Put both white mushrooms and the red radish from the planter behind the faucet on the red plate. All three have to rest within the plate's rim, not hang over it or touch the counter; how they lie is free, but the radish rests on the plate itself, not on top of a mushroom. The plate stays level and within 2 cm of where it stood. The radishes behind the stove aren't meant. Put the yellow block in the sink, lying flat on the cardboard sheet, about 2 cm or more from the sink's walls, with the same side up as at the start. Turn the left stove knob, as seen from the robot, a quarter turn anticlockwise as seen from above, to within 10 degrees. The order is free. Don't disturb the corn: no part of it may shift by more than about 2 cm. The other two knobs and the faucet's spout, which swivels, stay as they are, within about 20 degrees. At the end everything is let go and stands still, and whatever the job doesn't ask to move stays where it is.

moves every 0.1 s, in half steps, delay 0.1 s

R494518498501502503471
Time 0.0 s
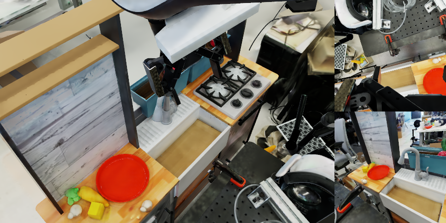C550 R519598340532595494418524448087e587517268

R488538497501506503471
R474578494504512506473
R466612488503518508483
R456644482504522510492
R452660480504526510500
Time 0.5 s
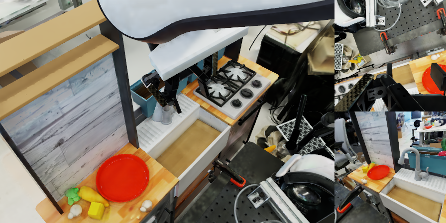C550 R515608340529596494415523452058e586517269

R450668479505528513500
R450668479505528513500
R451666477505528513500
R449664477505528513500
R448664479505528513500
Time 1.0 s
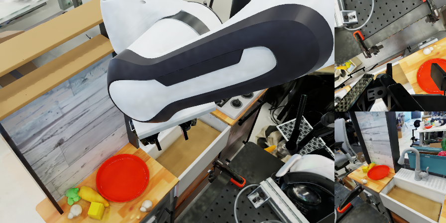C550 R506639337520598495407518467058e577517278

R448666480504526512500
R448668485504526512500
R450670490504526510500
R451672497506526511500
R452674500506526511500
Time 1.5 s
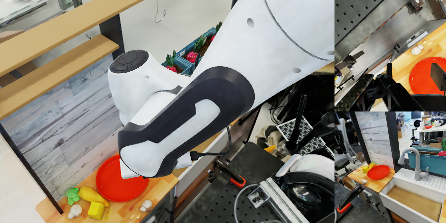C550 R496669335511599495402510482058e562522292

R456668506507526509500
R460660512507526509500
R463640517505524509500
R466622520506522507500
R472594521506516507500
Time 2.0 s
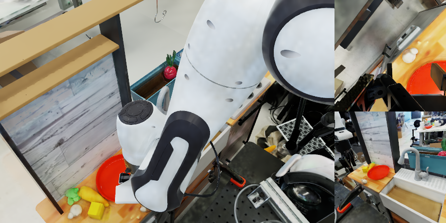C550 R490697334503600497400503498058e544536307

R476570521507512505500
R485542515506508502500
R490520513
R494506510
R495498507
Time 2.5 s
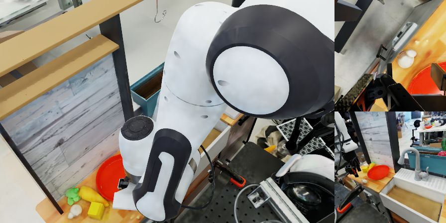C550 R487709336500600499400500504058e536546312

R498498506
R500498504
hold
hold
hold
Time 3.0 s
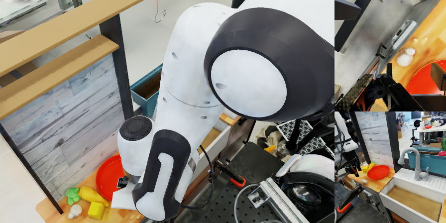C550 R487709337501600500400501505058e535546312

hold
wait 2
R498516506
R493532512
R494560515
R496586516
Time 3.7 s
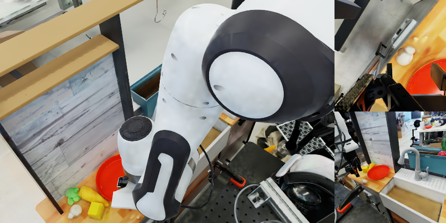C550 R487710338501600500400501505058e534547312

R495600511
R495606507
R494592504
R492574503
R497548501
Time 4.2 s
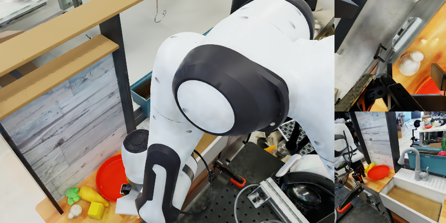C550 R487724339501600500400501506058e528558316

R501526498
R503512499
R503506499
R501504498
R501504498
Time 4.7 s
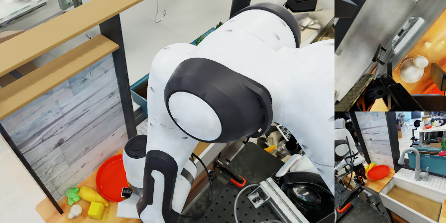C550 R487728339501600500400501505058e526562317

R501504498
R501504498
R503504499
R501504498
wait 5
R500500500500500500460
R500500500500500500460
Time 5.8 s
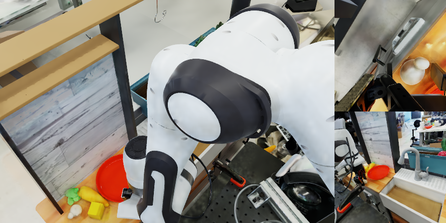C550 R487729339501600500400501505057e526563317

R500500500498500499460
R500500500498500499460
R500500500498500499463
R503500499498500499472
R503500499498500499475
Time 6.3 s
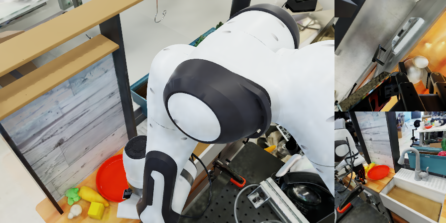C550 R487729339500600500400500505025e526563317

R503500499498500499475
R503500499498500499475
hold
hold
hold
hold
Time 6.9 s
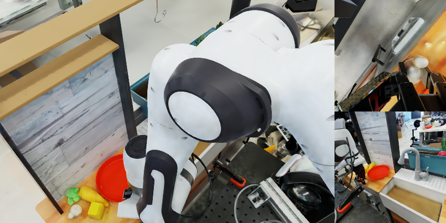C550 R487729339500600500400500505025e526563317

R501478498
R501456498
R495426511
R489396521
R482390544
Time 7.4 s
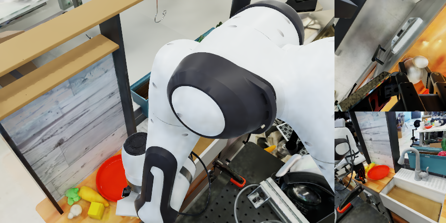C550 R486726340501600499400501505025e528561318

R477396560
R462424591
R447452617
R437482625
R433504626
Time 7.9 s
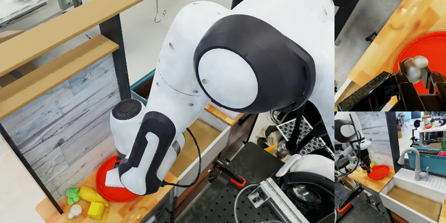C550 R480711355501600500400501505025e534554320

R437538604
R444566583
R458586554
R467598534
R476586521
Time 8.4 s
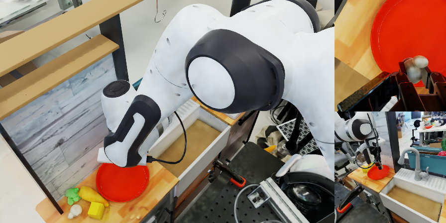C550 R472717371501600499400501505025e533564327

R481570514
R484542513
R486520512
R486504512
R490498509
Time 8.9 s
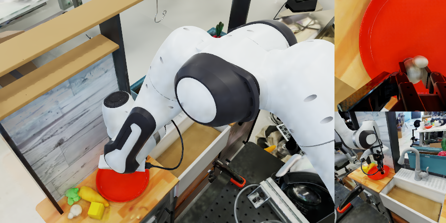C550 R470727373501600498400502505025e531574330

R491498507
R494500504
R495500502
R497500503
R497502503
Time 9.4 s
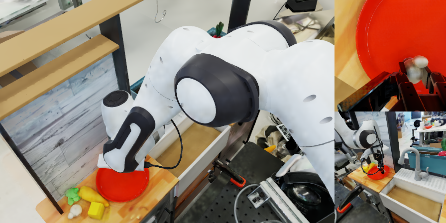C550 R469727373501600498400501505025e530574330

R498502504
R498502504
hold
hold
hold
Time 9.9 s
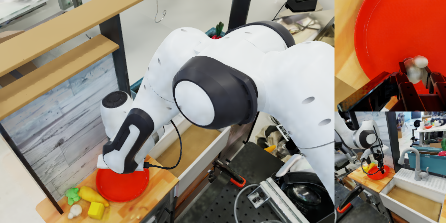C550 R469727374501600499400501504025e530574329

hold
hold
hold
R500500500500502500527
R500500500500502500527
R500500500500502500527
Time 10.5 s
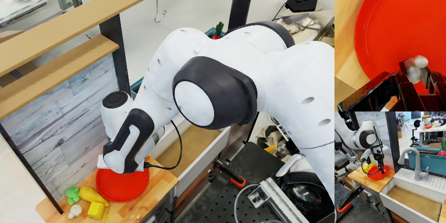C550 R469727374501600500400501505029e530575329

R500500500500500500519
R500500500500500500510
hold
hold
hold
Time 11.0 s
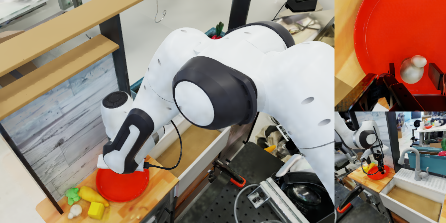C550 R469727374501600500400501505052e530574329

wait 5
R500480500501506503500
R500458500501512503500
R497426492501522507500
R496398483501528509500
R488392460501534509500
R481396440501536509500
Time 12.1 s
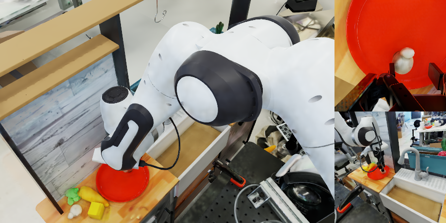C550 R466721375496600502401496516052e530571327

R464422409501538509500
R449446388501540509500
R434470371502542512500
R423484362502546512500
R420490365502546512500
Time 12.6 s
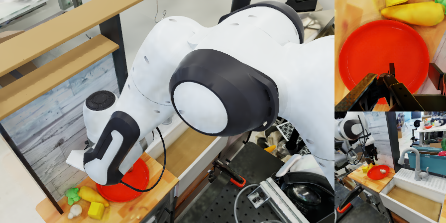C550 R453711359489599504409488540052e526562316

R421490372502546510500
R431490396502540510500
R443494413503536508500
R459498442504528506500
R470502462502522505500
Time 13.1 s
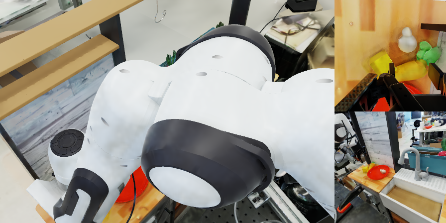C550 R437709336484598509423482562052e517562299

R485504485501514503500
R494504500501508503500
R501504509
R502502510
R502502505
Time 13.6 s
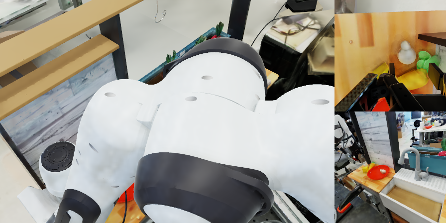C550 R434710332483598511428480567052e514562293

hold
hold
hold
hold
R490518502501500498500
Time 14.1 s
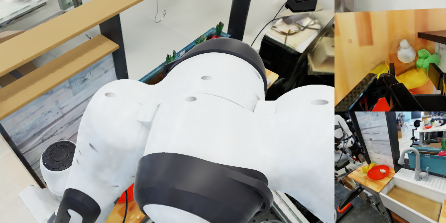C550 R434710333483598511429480567052e514563293

R481532505500502494500
R475554507501502492500
R475572509501502492500
R479580509501502492500
R483584510500502494500
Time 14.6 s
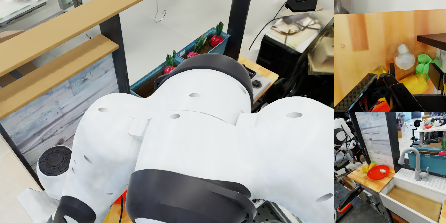C550 R431716333484598512429480567052e511569293

R487572510500502494500
R489560511
R495536507
R501518503
R504504500
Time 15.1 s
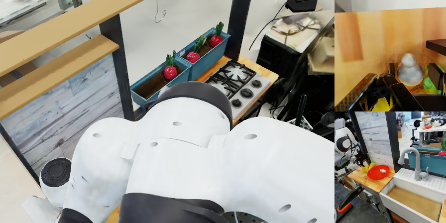C550 R430728335485598513429480568052e508580294

R504498500
R504496500
R504496500
R505496498
R505498498
R505498498
R505498498
R505496498
R503496499
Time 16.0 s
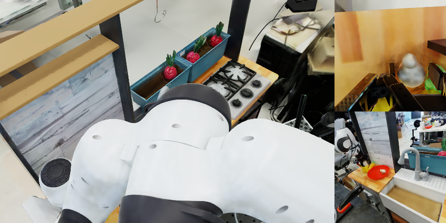C550 R430729335486598513429481568052e508581293

R503496499
R503496499
R503496499
R501496498500500500460
R501496498500500500460
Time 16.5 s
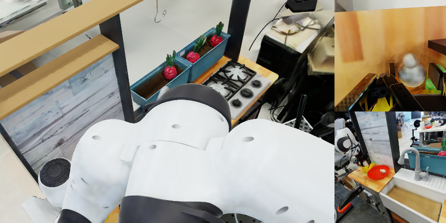C550 R430728335486598513429481568050e508581293

R503498499500500500460
R503498499498500499460
R504500500498500499469
R504500500500500500471
R502500501500500500471
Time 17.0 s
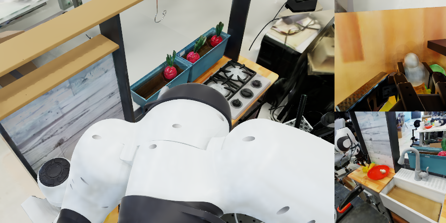C550 R430728335487598513429482568029e508580293

R502500501500500500471
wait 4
R507480494
R514458488
R524430484
R534406481
R547408496
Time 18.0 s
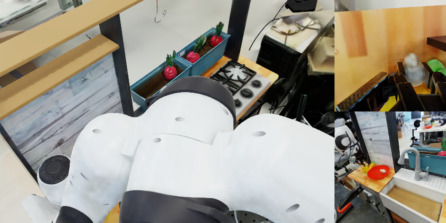C550 R432724334487598512429482569029e509576293

R557418513498498499490
R575444548
R588468580497496497490
R592490601494496498490
R588504606494496498490
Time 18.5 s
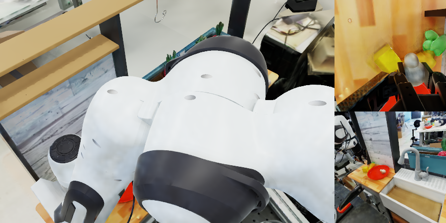C550 R444712341490599512430484569029e515563296

R565524590496496500490
R544542572
R514562545498494504490
R495580528500494504490
R477582519502494505490
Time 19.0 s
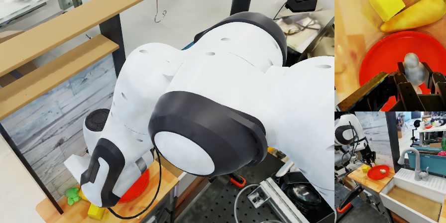C550 R459716356493599508430489571029e520563308

R467578517504494506490
R463558515504494506490
R464538518503494508490
R466522519503496508490
R469514517503496508490
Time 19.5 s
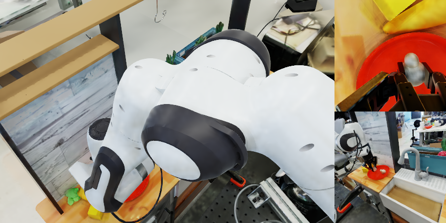C550 R459725356494600507430490570029e518570310

R472512516503496508490
R475514513504496506490
R480516511502496505490
R488514508
R493510506
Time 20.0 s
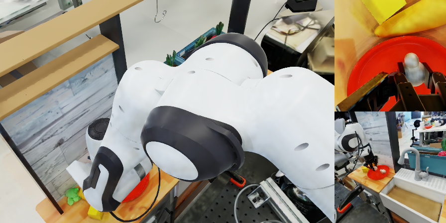C550 R456726358491599508429488569029e517572311

R497504503
hold
R501496498
R503496497
R503496497
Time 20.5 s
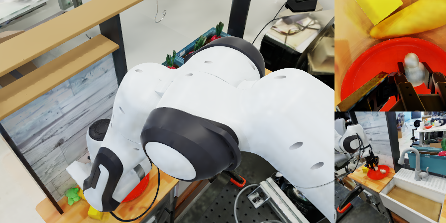C550 R455727358490599509429487569029e517574312

R503496497
R503496497
R503496497
R503496497
R503496497
R503496497500500500523
R503496497500500500523
R503496497500500500523
R503496497500502500516
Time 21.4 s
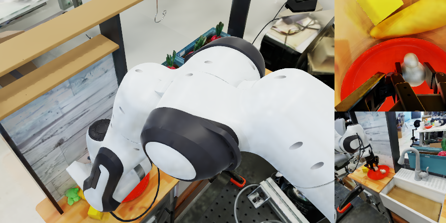C550 R455727358490599509428487568040e517574312

R503496499500502500507
R503496499
R503496499
hold
hold
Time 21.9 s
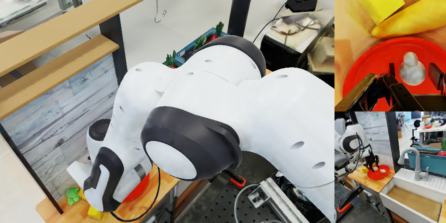C550 R455727358490599509429487569052e517573312

hold
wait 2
R500484500501494498500
R501468498499486497500
R503438488499474493500
R508412480496462490500
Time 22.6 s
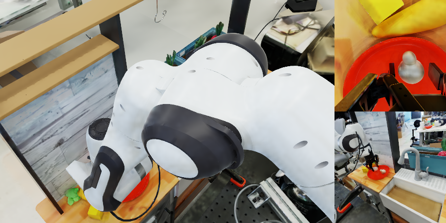C550 R455725358490599509427486567052e518571312

R504408458493454486512
R499410439489448485512
R487436417490446483510
R480462403490446483500
R476488406493452486500
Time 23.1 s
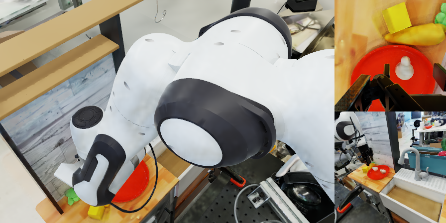C550 R452710350494600504411492545064e522560308

R475504414495458487500
R482510434496468488500
R487510453496474490500
R491508479497482492500
R494506498499488493500
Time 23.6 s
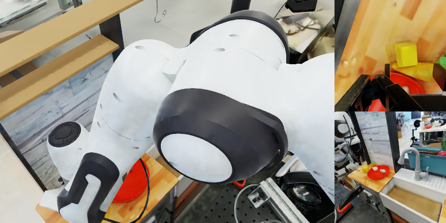C550 R448710334498600501403498526063e520558304

R497504507498492495500
R496504509498494495500
R496504509498494495500
R496504509498496495500
R494504510
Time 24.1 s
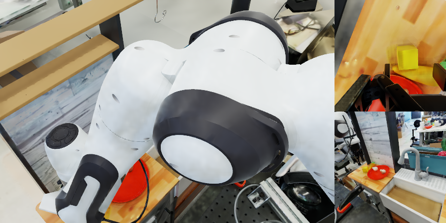C550 R448709333499600500403499523063e520558303

R494506508
R495510507
R499510502
R500508500
R499504497
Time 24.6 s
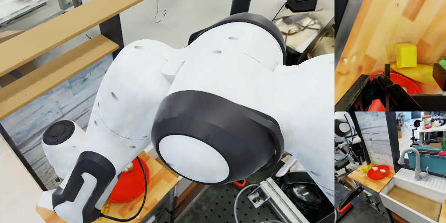C550 R447710334501600500402501522063e520559304

hold
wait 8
R496512500500496500500
R491526501500494500500
R490552502500492500500
R492574503502490501500
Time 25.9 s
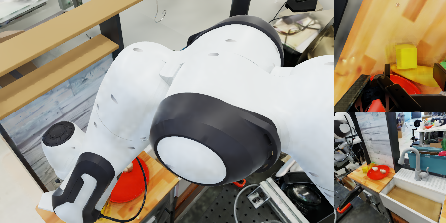C550 R447711334501600499402501521063e519561304

R492588503502492501500
R489592506501494503500
R488578508
R485564509
R490542509
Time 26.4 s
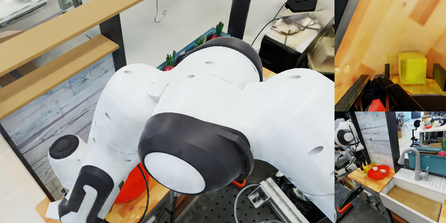C550 R448724333502600498402502518063e516569306

R495524507
R497514507
R497508507
R497508507
R497508507
R497508507
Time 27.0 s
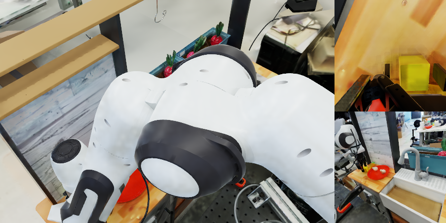C550 R447727333502600499402502518063e515573306

R498508506
R500506504
R500504504
R500502504
hold
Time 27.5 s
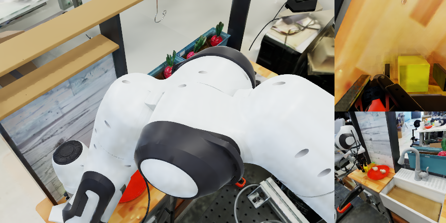C550 R447728334501600499401501517063e515573307

hold
hold
hold
hold
hold
R501500498500500500460
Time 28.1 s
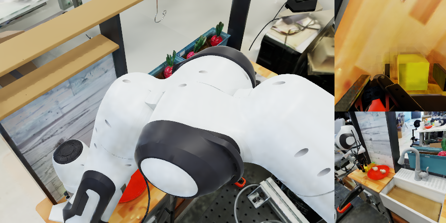C550 R447728334500600500401500517063e515573307

R501500498500500500460
R501500498500500500460
R501500498500500500460
R501500498500500500460
R501500498500500500462
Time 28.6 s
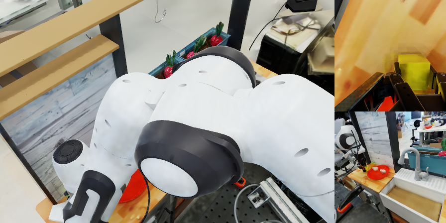C550 R447728334500600500401500517038e515573307

R501500498500500500462
R501500498500500500462
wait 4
R502480496
R500458494
R505424493
R509392493
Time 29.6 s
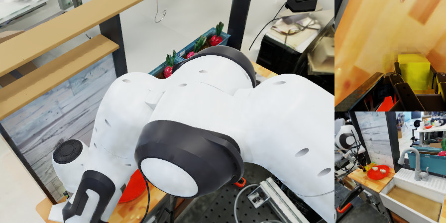C550 R446727334500600500401500517038e515572307

R530384501499492497490
R551388508500484496490
R584414526499466493490
R611436546499452493490
R640460569496438494490
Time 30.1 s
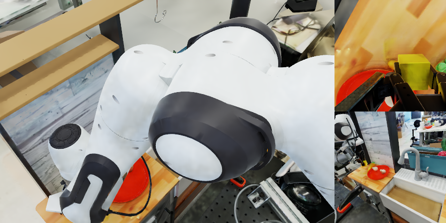C550 R449712338498600502400498506038e521561307

R656472584495430496490
R661476593496424498490
R660476594497420501490
R654476594497418501490
R646476593497418501490
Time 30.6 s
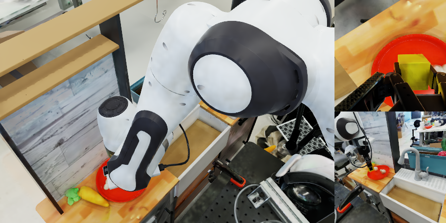C550 R477711356502600501408502461038e535554320

R637480598499426502490
R630482604498436504490
R623488611498458504490
R618492618499476502490
R608500625499488502490
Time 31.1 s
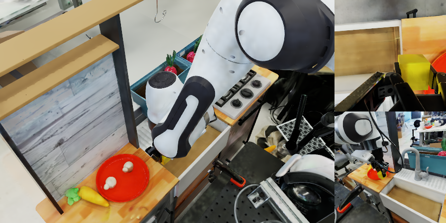C550 R503711377501600500430501428038e552553333

R600510630500494500490
R582532621
R569552611
R548580589
R532602574
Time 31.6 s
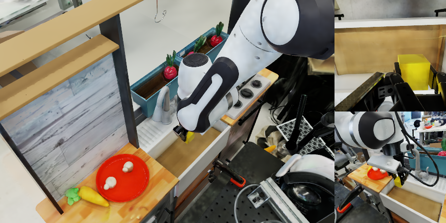C550 R523714399500600502433501426038e564559342

R515630554
R505648541
R498644532
R494634530
R492604529
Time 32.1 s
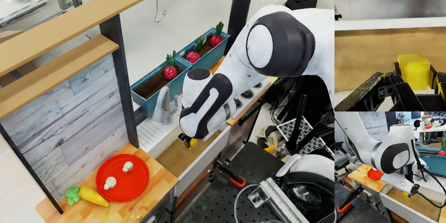C550 R526736405500600498432499426038e564578350

R491578531
R494556530
R497542529
R498526525
R500514522
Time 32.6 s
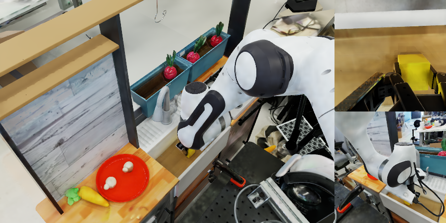C550 R525750406500600498433499426038e562592352

R501506518
R502500516
R502500512
R501502507
hold
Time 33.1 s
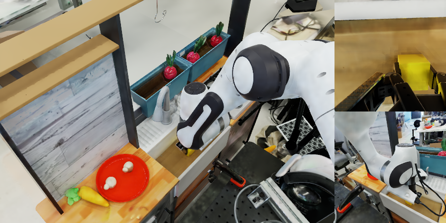C550 R525751408501600500433500426038e562594352

hold
hold
hold
hold
R501500498499500502524
R501500498499500502524
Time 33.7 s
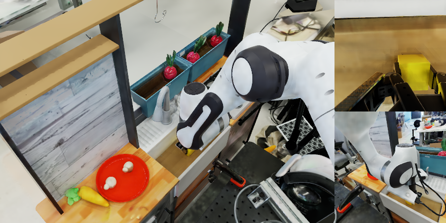C550 R525751409501600500433501426038e561594352

R501500498499500502524
R501500498499500502518
R501498498499500502509
hold
hold
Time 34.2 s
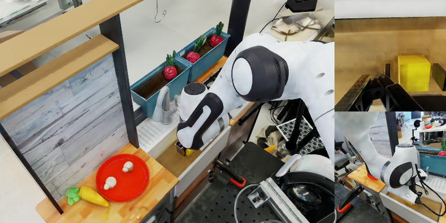C550 R525752408501600500434501425062e562594352

hold
R497498497
R495498496
R495498496
R497498497
R499478497
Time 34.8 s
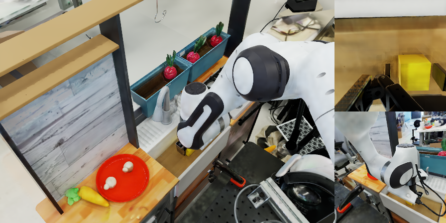C550 R525751409500600500434500425062e562594352

R502456496
R503410497
R505366498
R510332498
R518314492
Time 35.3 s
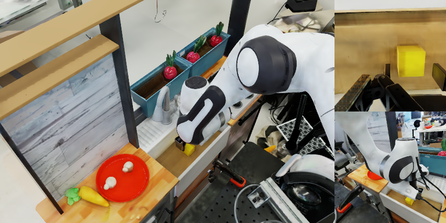C550 R524743411498600502433500425062e564587351

R539330495496504494492
R555352499494506493492
R580388516494520493493
R595418533493532495500
R619450558493544495500
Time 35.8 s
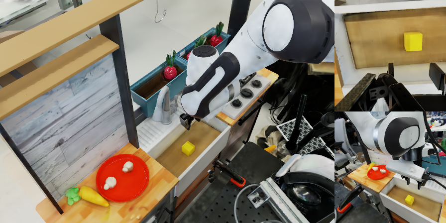C550 R529717416498600503429500429054e570567348

R633470577493550495500
R642484596493554495500
R643490609495556496500
R633496613495556496500
R624502614497554497500
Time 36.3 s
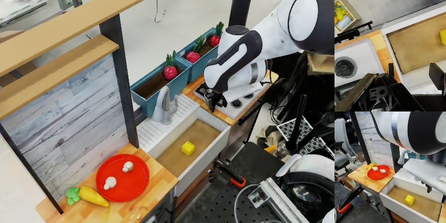C550 R555711431498600501411499454054e580566349

R603506601497548497500
R587508592495542496500
R563510572495534496500
R545508558495526496500
R525508539497518497500
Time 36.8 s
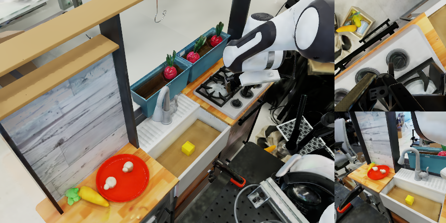C550 R574710446499600501402499478054e587574352

R510506524495512496500
R504504512495508496500
R501502507495506496500
R500500504495506496500
R501498503495506496500
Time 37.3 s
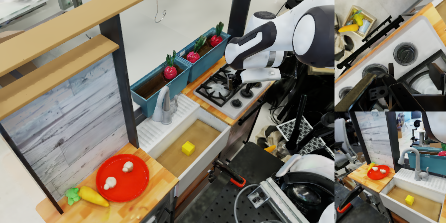C550 R577711450498600501402499482054e587578353

R500498504497504497500
hold
hold
hold
R503502499
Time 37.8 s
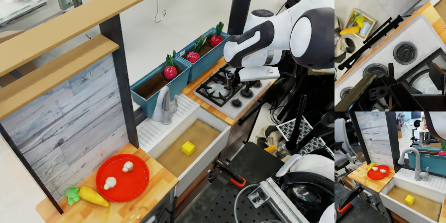C550 R576711450500600500401500484054e586579353

hold
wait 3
R499518502
R497536503
R497564503
R497584503
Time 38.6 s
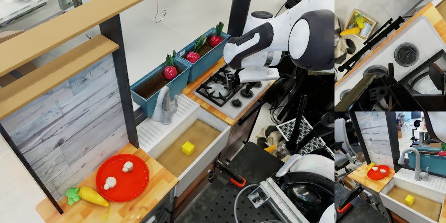C550 R577713450500600499401500484054e586581353

R498582506
R497572512
R499546513
R499522513507498499500
R499506513507498499500
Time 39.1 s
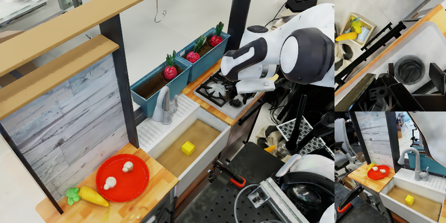C550 R576726448500600497401500485054e586590355

R500500511507498499500
R500498511
R501500509
R501500509
R501500507
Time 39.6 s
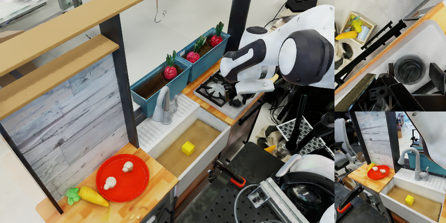C550 R576726449500600498401500484054e585591355

R500500504
hold
R502502496
R500502496
R502502496
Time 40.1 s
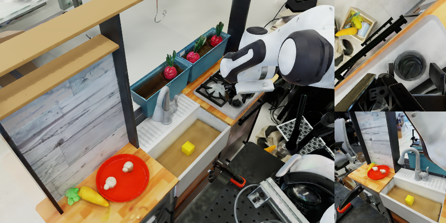C550 R576726450500600500401500484054e585591355

hold
hold
hold
hold
R501498498499502502460
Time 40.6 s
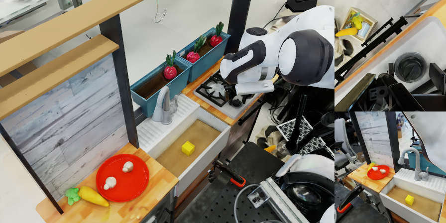C550 R576727450501600500401501484054e585591355

R500498500499502502460
R500498500499502502460
R500498500499502502460
R498498499499502502463
R498498499499500502463
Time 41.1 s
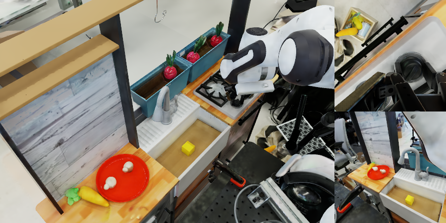C550 R576727450501600500401501484037e585591355

R498498499499500502463
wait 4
R500498500499488502490
R500498500499474502490
R502498501498446499490
R502498501498424499490
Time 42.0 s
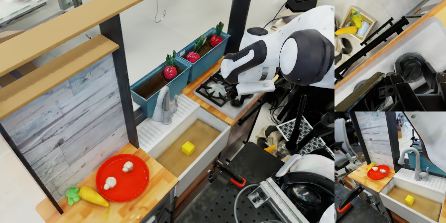C550 R576727450500600500403500477037e586591355

R502498501498400499490
R504498502498384499490
R503498503498372499490
R503498503499366497490
R503498503497368497490
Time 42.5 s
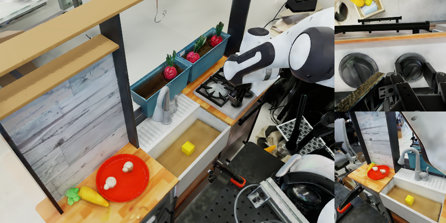C550 R577727450499600501436500423037e591591355

R502498505497372497490
R502498505497390497490
R502498505497408497490
R502498505497432497490
R500498504497450497490
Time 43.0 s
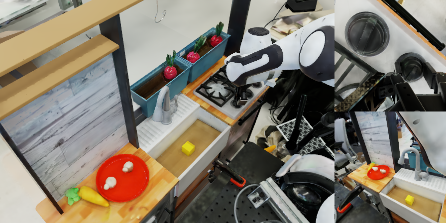C550 R577727450499600501502501400037e595593355

R500498504497468497490
R500498504497482497490
R500498504497490497490
R500498504499494497490
R500498504499494497490
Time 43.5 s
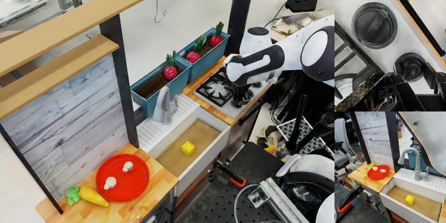C550 R577727450499600501517501401037e596593355

R500498504499496497490
R500498504
R500498504
R500498504
R500498504
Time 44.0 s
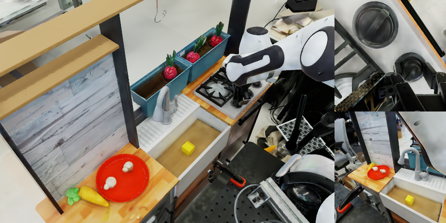C550 R577726450500600500519500402037e596594355

R500498504
R500498504
R500498504
R499498502
R499498497
R499498497500500500514
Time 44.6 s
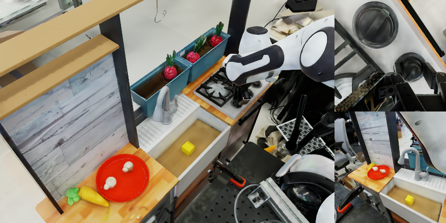C550 R577726450500600500519500402037e596594355

R499498497500500500510
R499498497500500500510
R500500496500500500505
R503506488
R504510484
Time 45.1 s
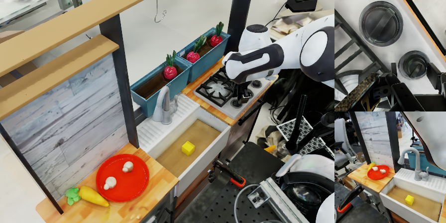C550 R576725452499600501519501402047e596594355

R504510486
R504508486
R504506491
R503502497
hold
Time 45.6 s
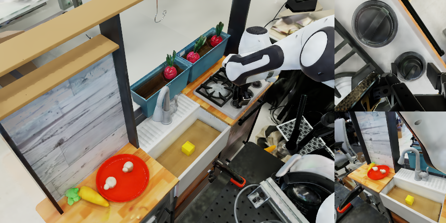C550 R576727450500600499519500402047e596594355

R499476502504506502500
R498454504505510504500
R488416502509522510500
R480384500511534515500
R452370491511542522523
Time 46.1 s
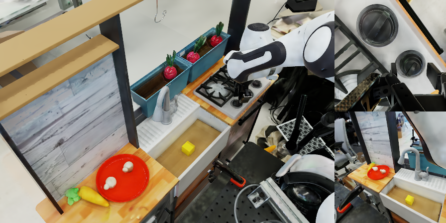C550 R576721451499600502514502401047e596589354

R429366484510544524523
R393372477512548524521
R368382473512550524511
R352388471513552525500
R347390473513552525500
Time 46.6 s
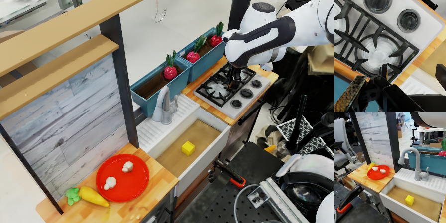C550 R561699452487599512487510401070e596571350

R343398482513554525500
R343404491513554525500
R344422507513554525500
R349440520514554523500
R369464530511548520500
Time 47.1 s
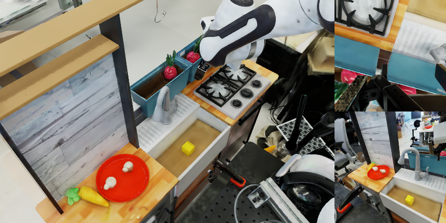C550 R531682450479594525455513412069e585559345

R383480536510542517500
R411490541509532515500
R431494545508526512500
R457500541507516509500
R473506534505510509500
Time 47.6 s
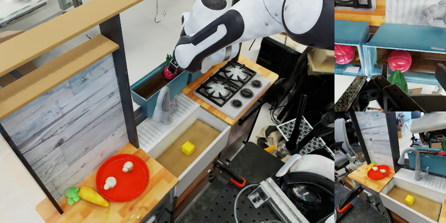C550 R513678451478592534437513423069e572558344

R483508530503508508500
R485508526504506506500
R484508524504504506500
R482506523504504506500
R482506518502504505500
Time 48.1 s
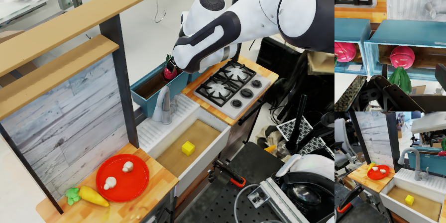C550 R512678454478591536435513425069e571560344

R486506512
R492504508
R498500504
hold
R503496499
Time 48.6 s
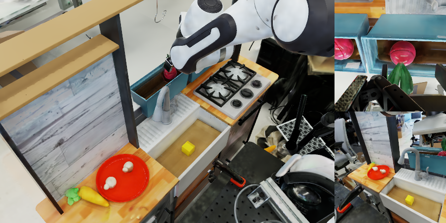C550 R510679456476590537433512426069e570562346

R503498497
R502498494
R502498494
R502498494
R502498494
R502498494
R502498494
R498516506
R491532516
R484560528
R479582541
R474596548
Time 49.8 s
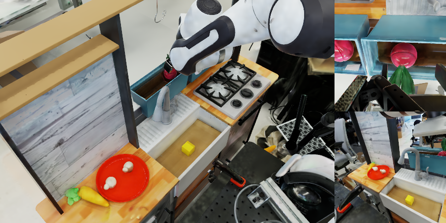C550 R510682457477590537433513426069e569565347

R471600553
R475586550
R479570545
R488546534
R495526522
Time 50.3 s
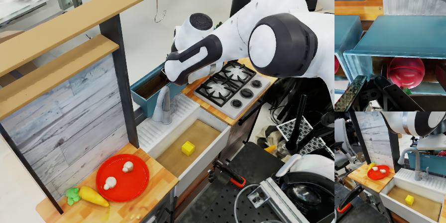C550 R506696462476590537433512427069e566579351

R496514516
R496510514
R493516506
R493518501
R493520501
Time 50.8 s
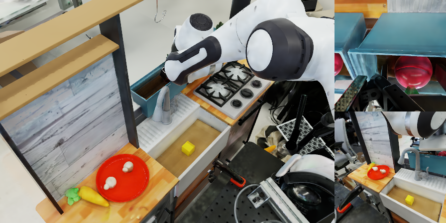C550 R506697464476589538432513428069e565582351

R493518501
R493516501
R494512500
R494508500
R494504500
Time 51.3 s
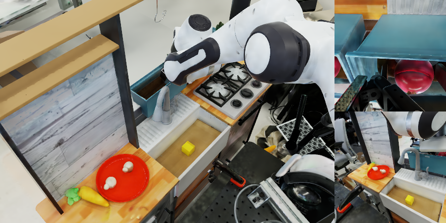C550 R506699464477590537433513427069e565583352

R494502498
R494500498
R494498498
R494498498
R494498498
R494498498
R494498498
R494498498
R494500498
R494500498499500502460
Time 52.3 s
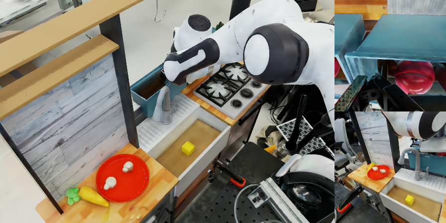C550 R506699464477590537433513426069e565584352

R494498498499500502460
R494498498499500502460
R497500497500500500460
R500502496500500500460
R500502496500500500460
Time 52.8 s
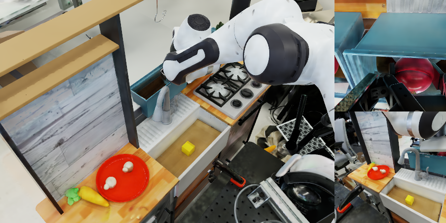C550 R505699464477590537434513426051e565584352

R500502496500500500460
R500502496
R500502496
R500502496
R500502496
R503482493
R506462490
R517426481
R525388471
R540370456
R558362439496500498490
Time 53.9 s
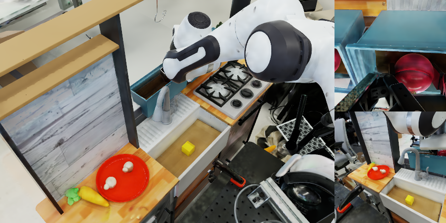C550 R505694464476590537434513426051e566581351

R589394411492502494490
R613430389486502492490
R632460360480502490490
R640476339479502487490
R628482326480502485490
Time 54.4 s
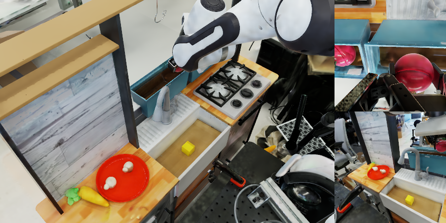C550 R514681454477592532434510426051e572562346

R614482320480502485490
R580486317481502483490
R554492317483504484490
R518502317483506484490
R493510319484506482490
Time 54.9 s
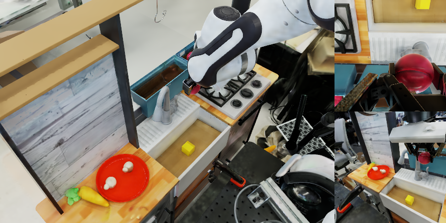C550 R525685426484597519436504424051e576548338

R465516329485506483490
R449518340488506482490
R442520353488508482490
R443522361488508482490
R438522373488508482490
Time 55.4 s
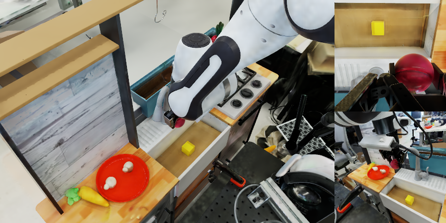C550 R510694395491599507436499423051e564545331

R434526382488506482490
R426532391493506486490
R417536403498506488490
R411540418501506492490
R408542429503506493490
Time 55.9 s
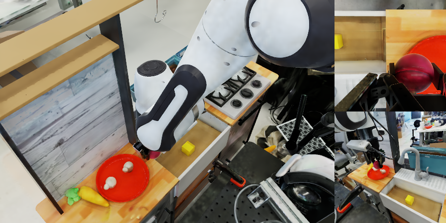C550 R490701370498600498435497424051e549547326

R422552448504506495490
R436562467506506496490
R462578488506506496490
R479590504508506497490
R495584517507506499490
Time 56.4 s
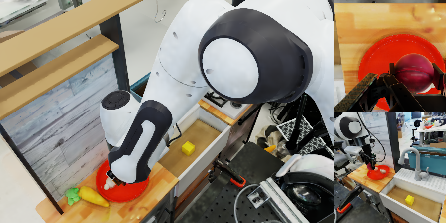C550 R473713355501600497435498424051e536557324

R503574525508506501490
R506554528507506503490
R507538531507504503490
R506516528507504503490
R506500526508504501490
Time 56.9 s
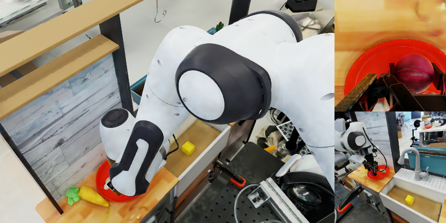C550 R472727355501600497435498424051e530568326

R507490525508504501490
R511490522508504501490
R513490521508504501490
R513490521506504500490
R513490516506504500490
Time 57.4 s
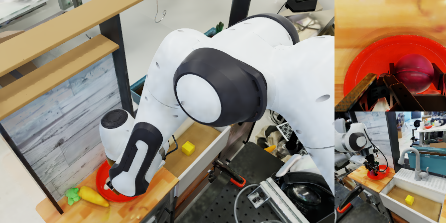C550 R471727356501600498434499425051e530569326

R511490509
R507490503
R506490496
R505490493
R504490495
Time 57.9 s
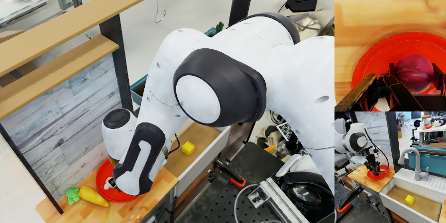C550 R472727358500600500433501426051e530569326

R503492497
R503494499
hold
hold
hold
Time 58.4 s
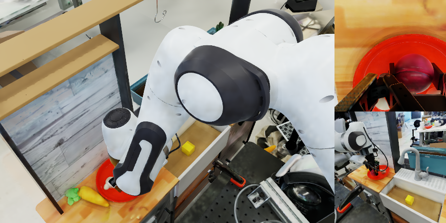C550 R473726358501600501433501426051e530567326

hold
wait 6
R499502502500500500520
R499502502500500500520
R499502502500500500520
R499502502500500500514
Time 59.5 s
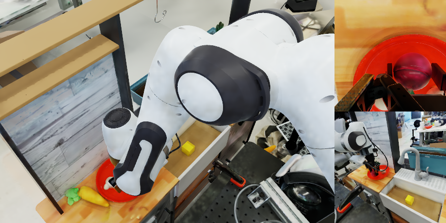C550 R473726358501600501433501426062e530567326

R499502502500500500505
hold
hold
hold
hold
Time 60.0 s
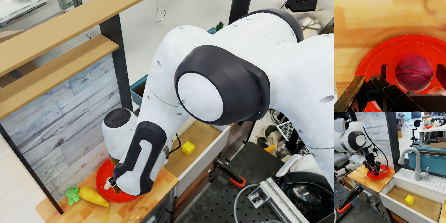C550 R473726358501600501433501426072e530567325

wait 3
R498482499
R501464498
R508422492
R516382483
R536352465
R556336449
R567346443495500496500
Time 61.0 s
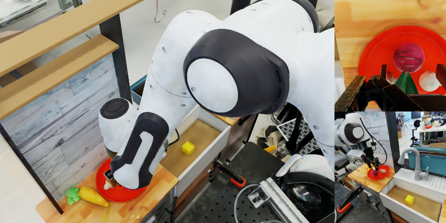C550 R472714358499600503433501425072e533559323

R572364441495500496500
R565394447495500496500
R557420452494500498500
R543448464494500498500
R533468473494500498500
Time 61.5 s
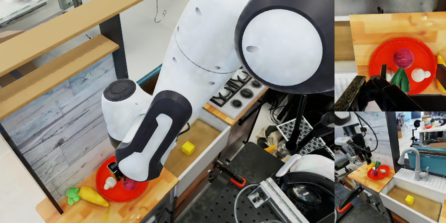C550 R478694352499600502433501426072e543542315

R526480480495498496500
R520486484494498498500
R516488487
R514486486
R513486490
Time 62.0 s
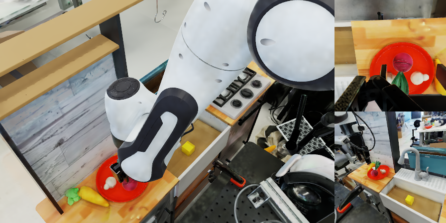C550 R481693350500600501433500426072e546539314

R509488493
R506492496
R501496498
hold
hold
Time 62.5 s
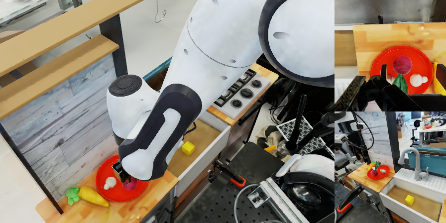C550 R482691349500600500433500425072e547537313

R497504501
R499504502
R499504502
R499504502
R499504502
R499504502
R497504501
R497504501
R497504501
R497504501
R497504501
R497502501
R497502503
R497500503
R497500503
R497500503
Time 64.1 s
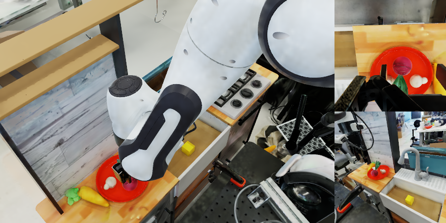C550 R482691349500600500433500425072e547537313

R497500503
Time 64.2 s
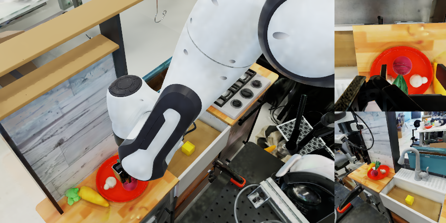C550 R482691349500600500433500425072e547537313

done
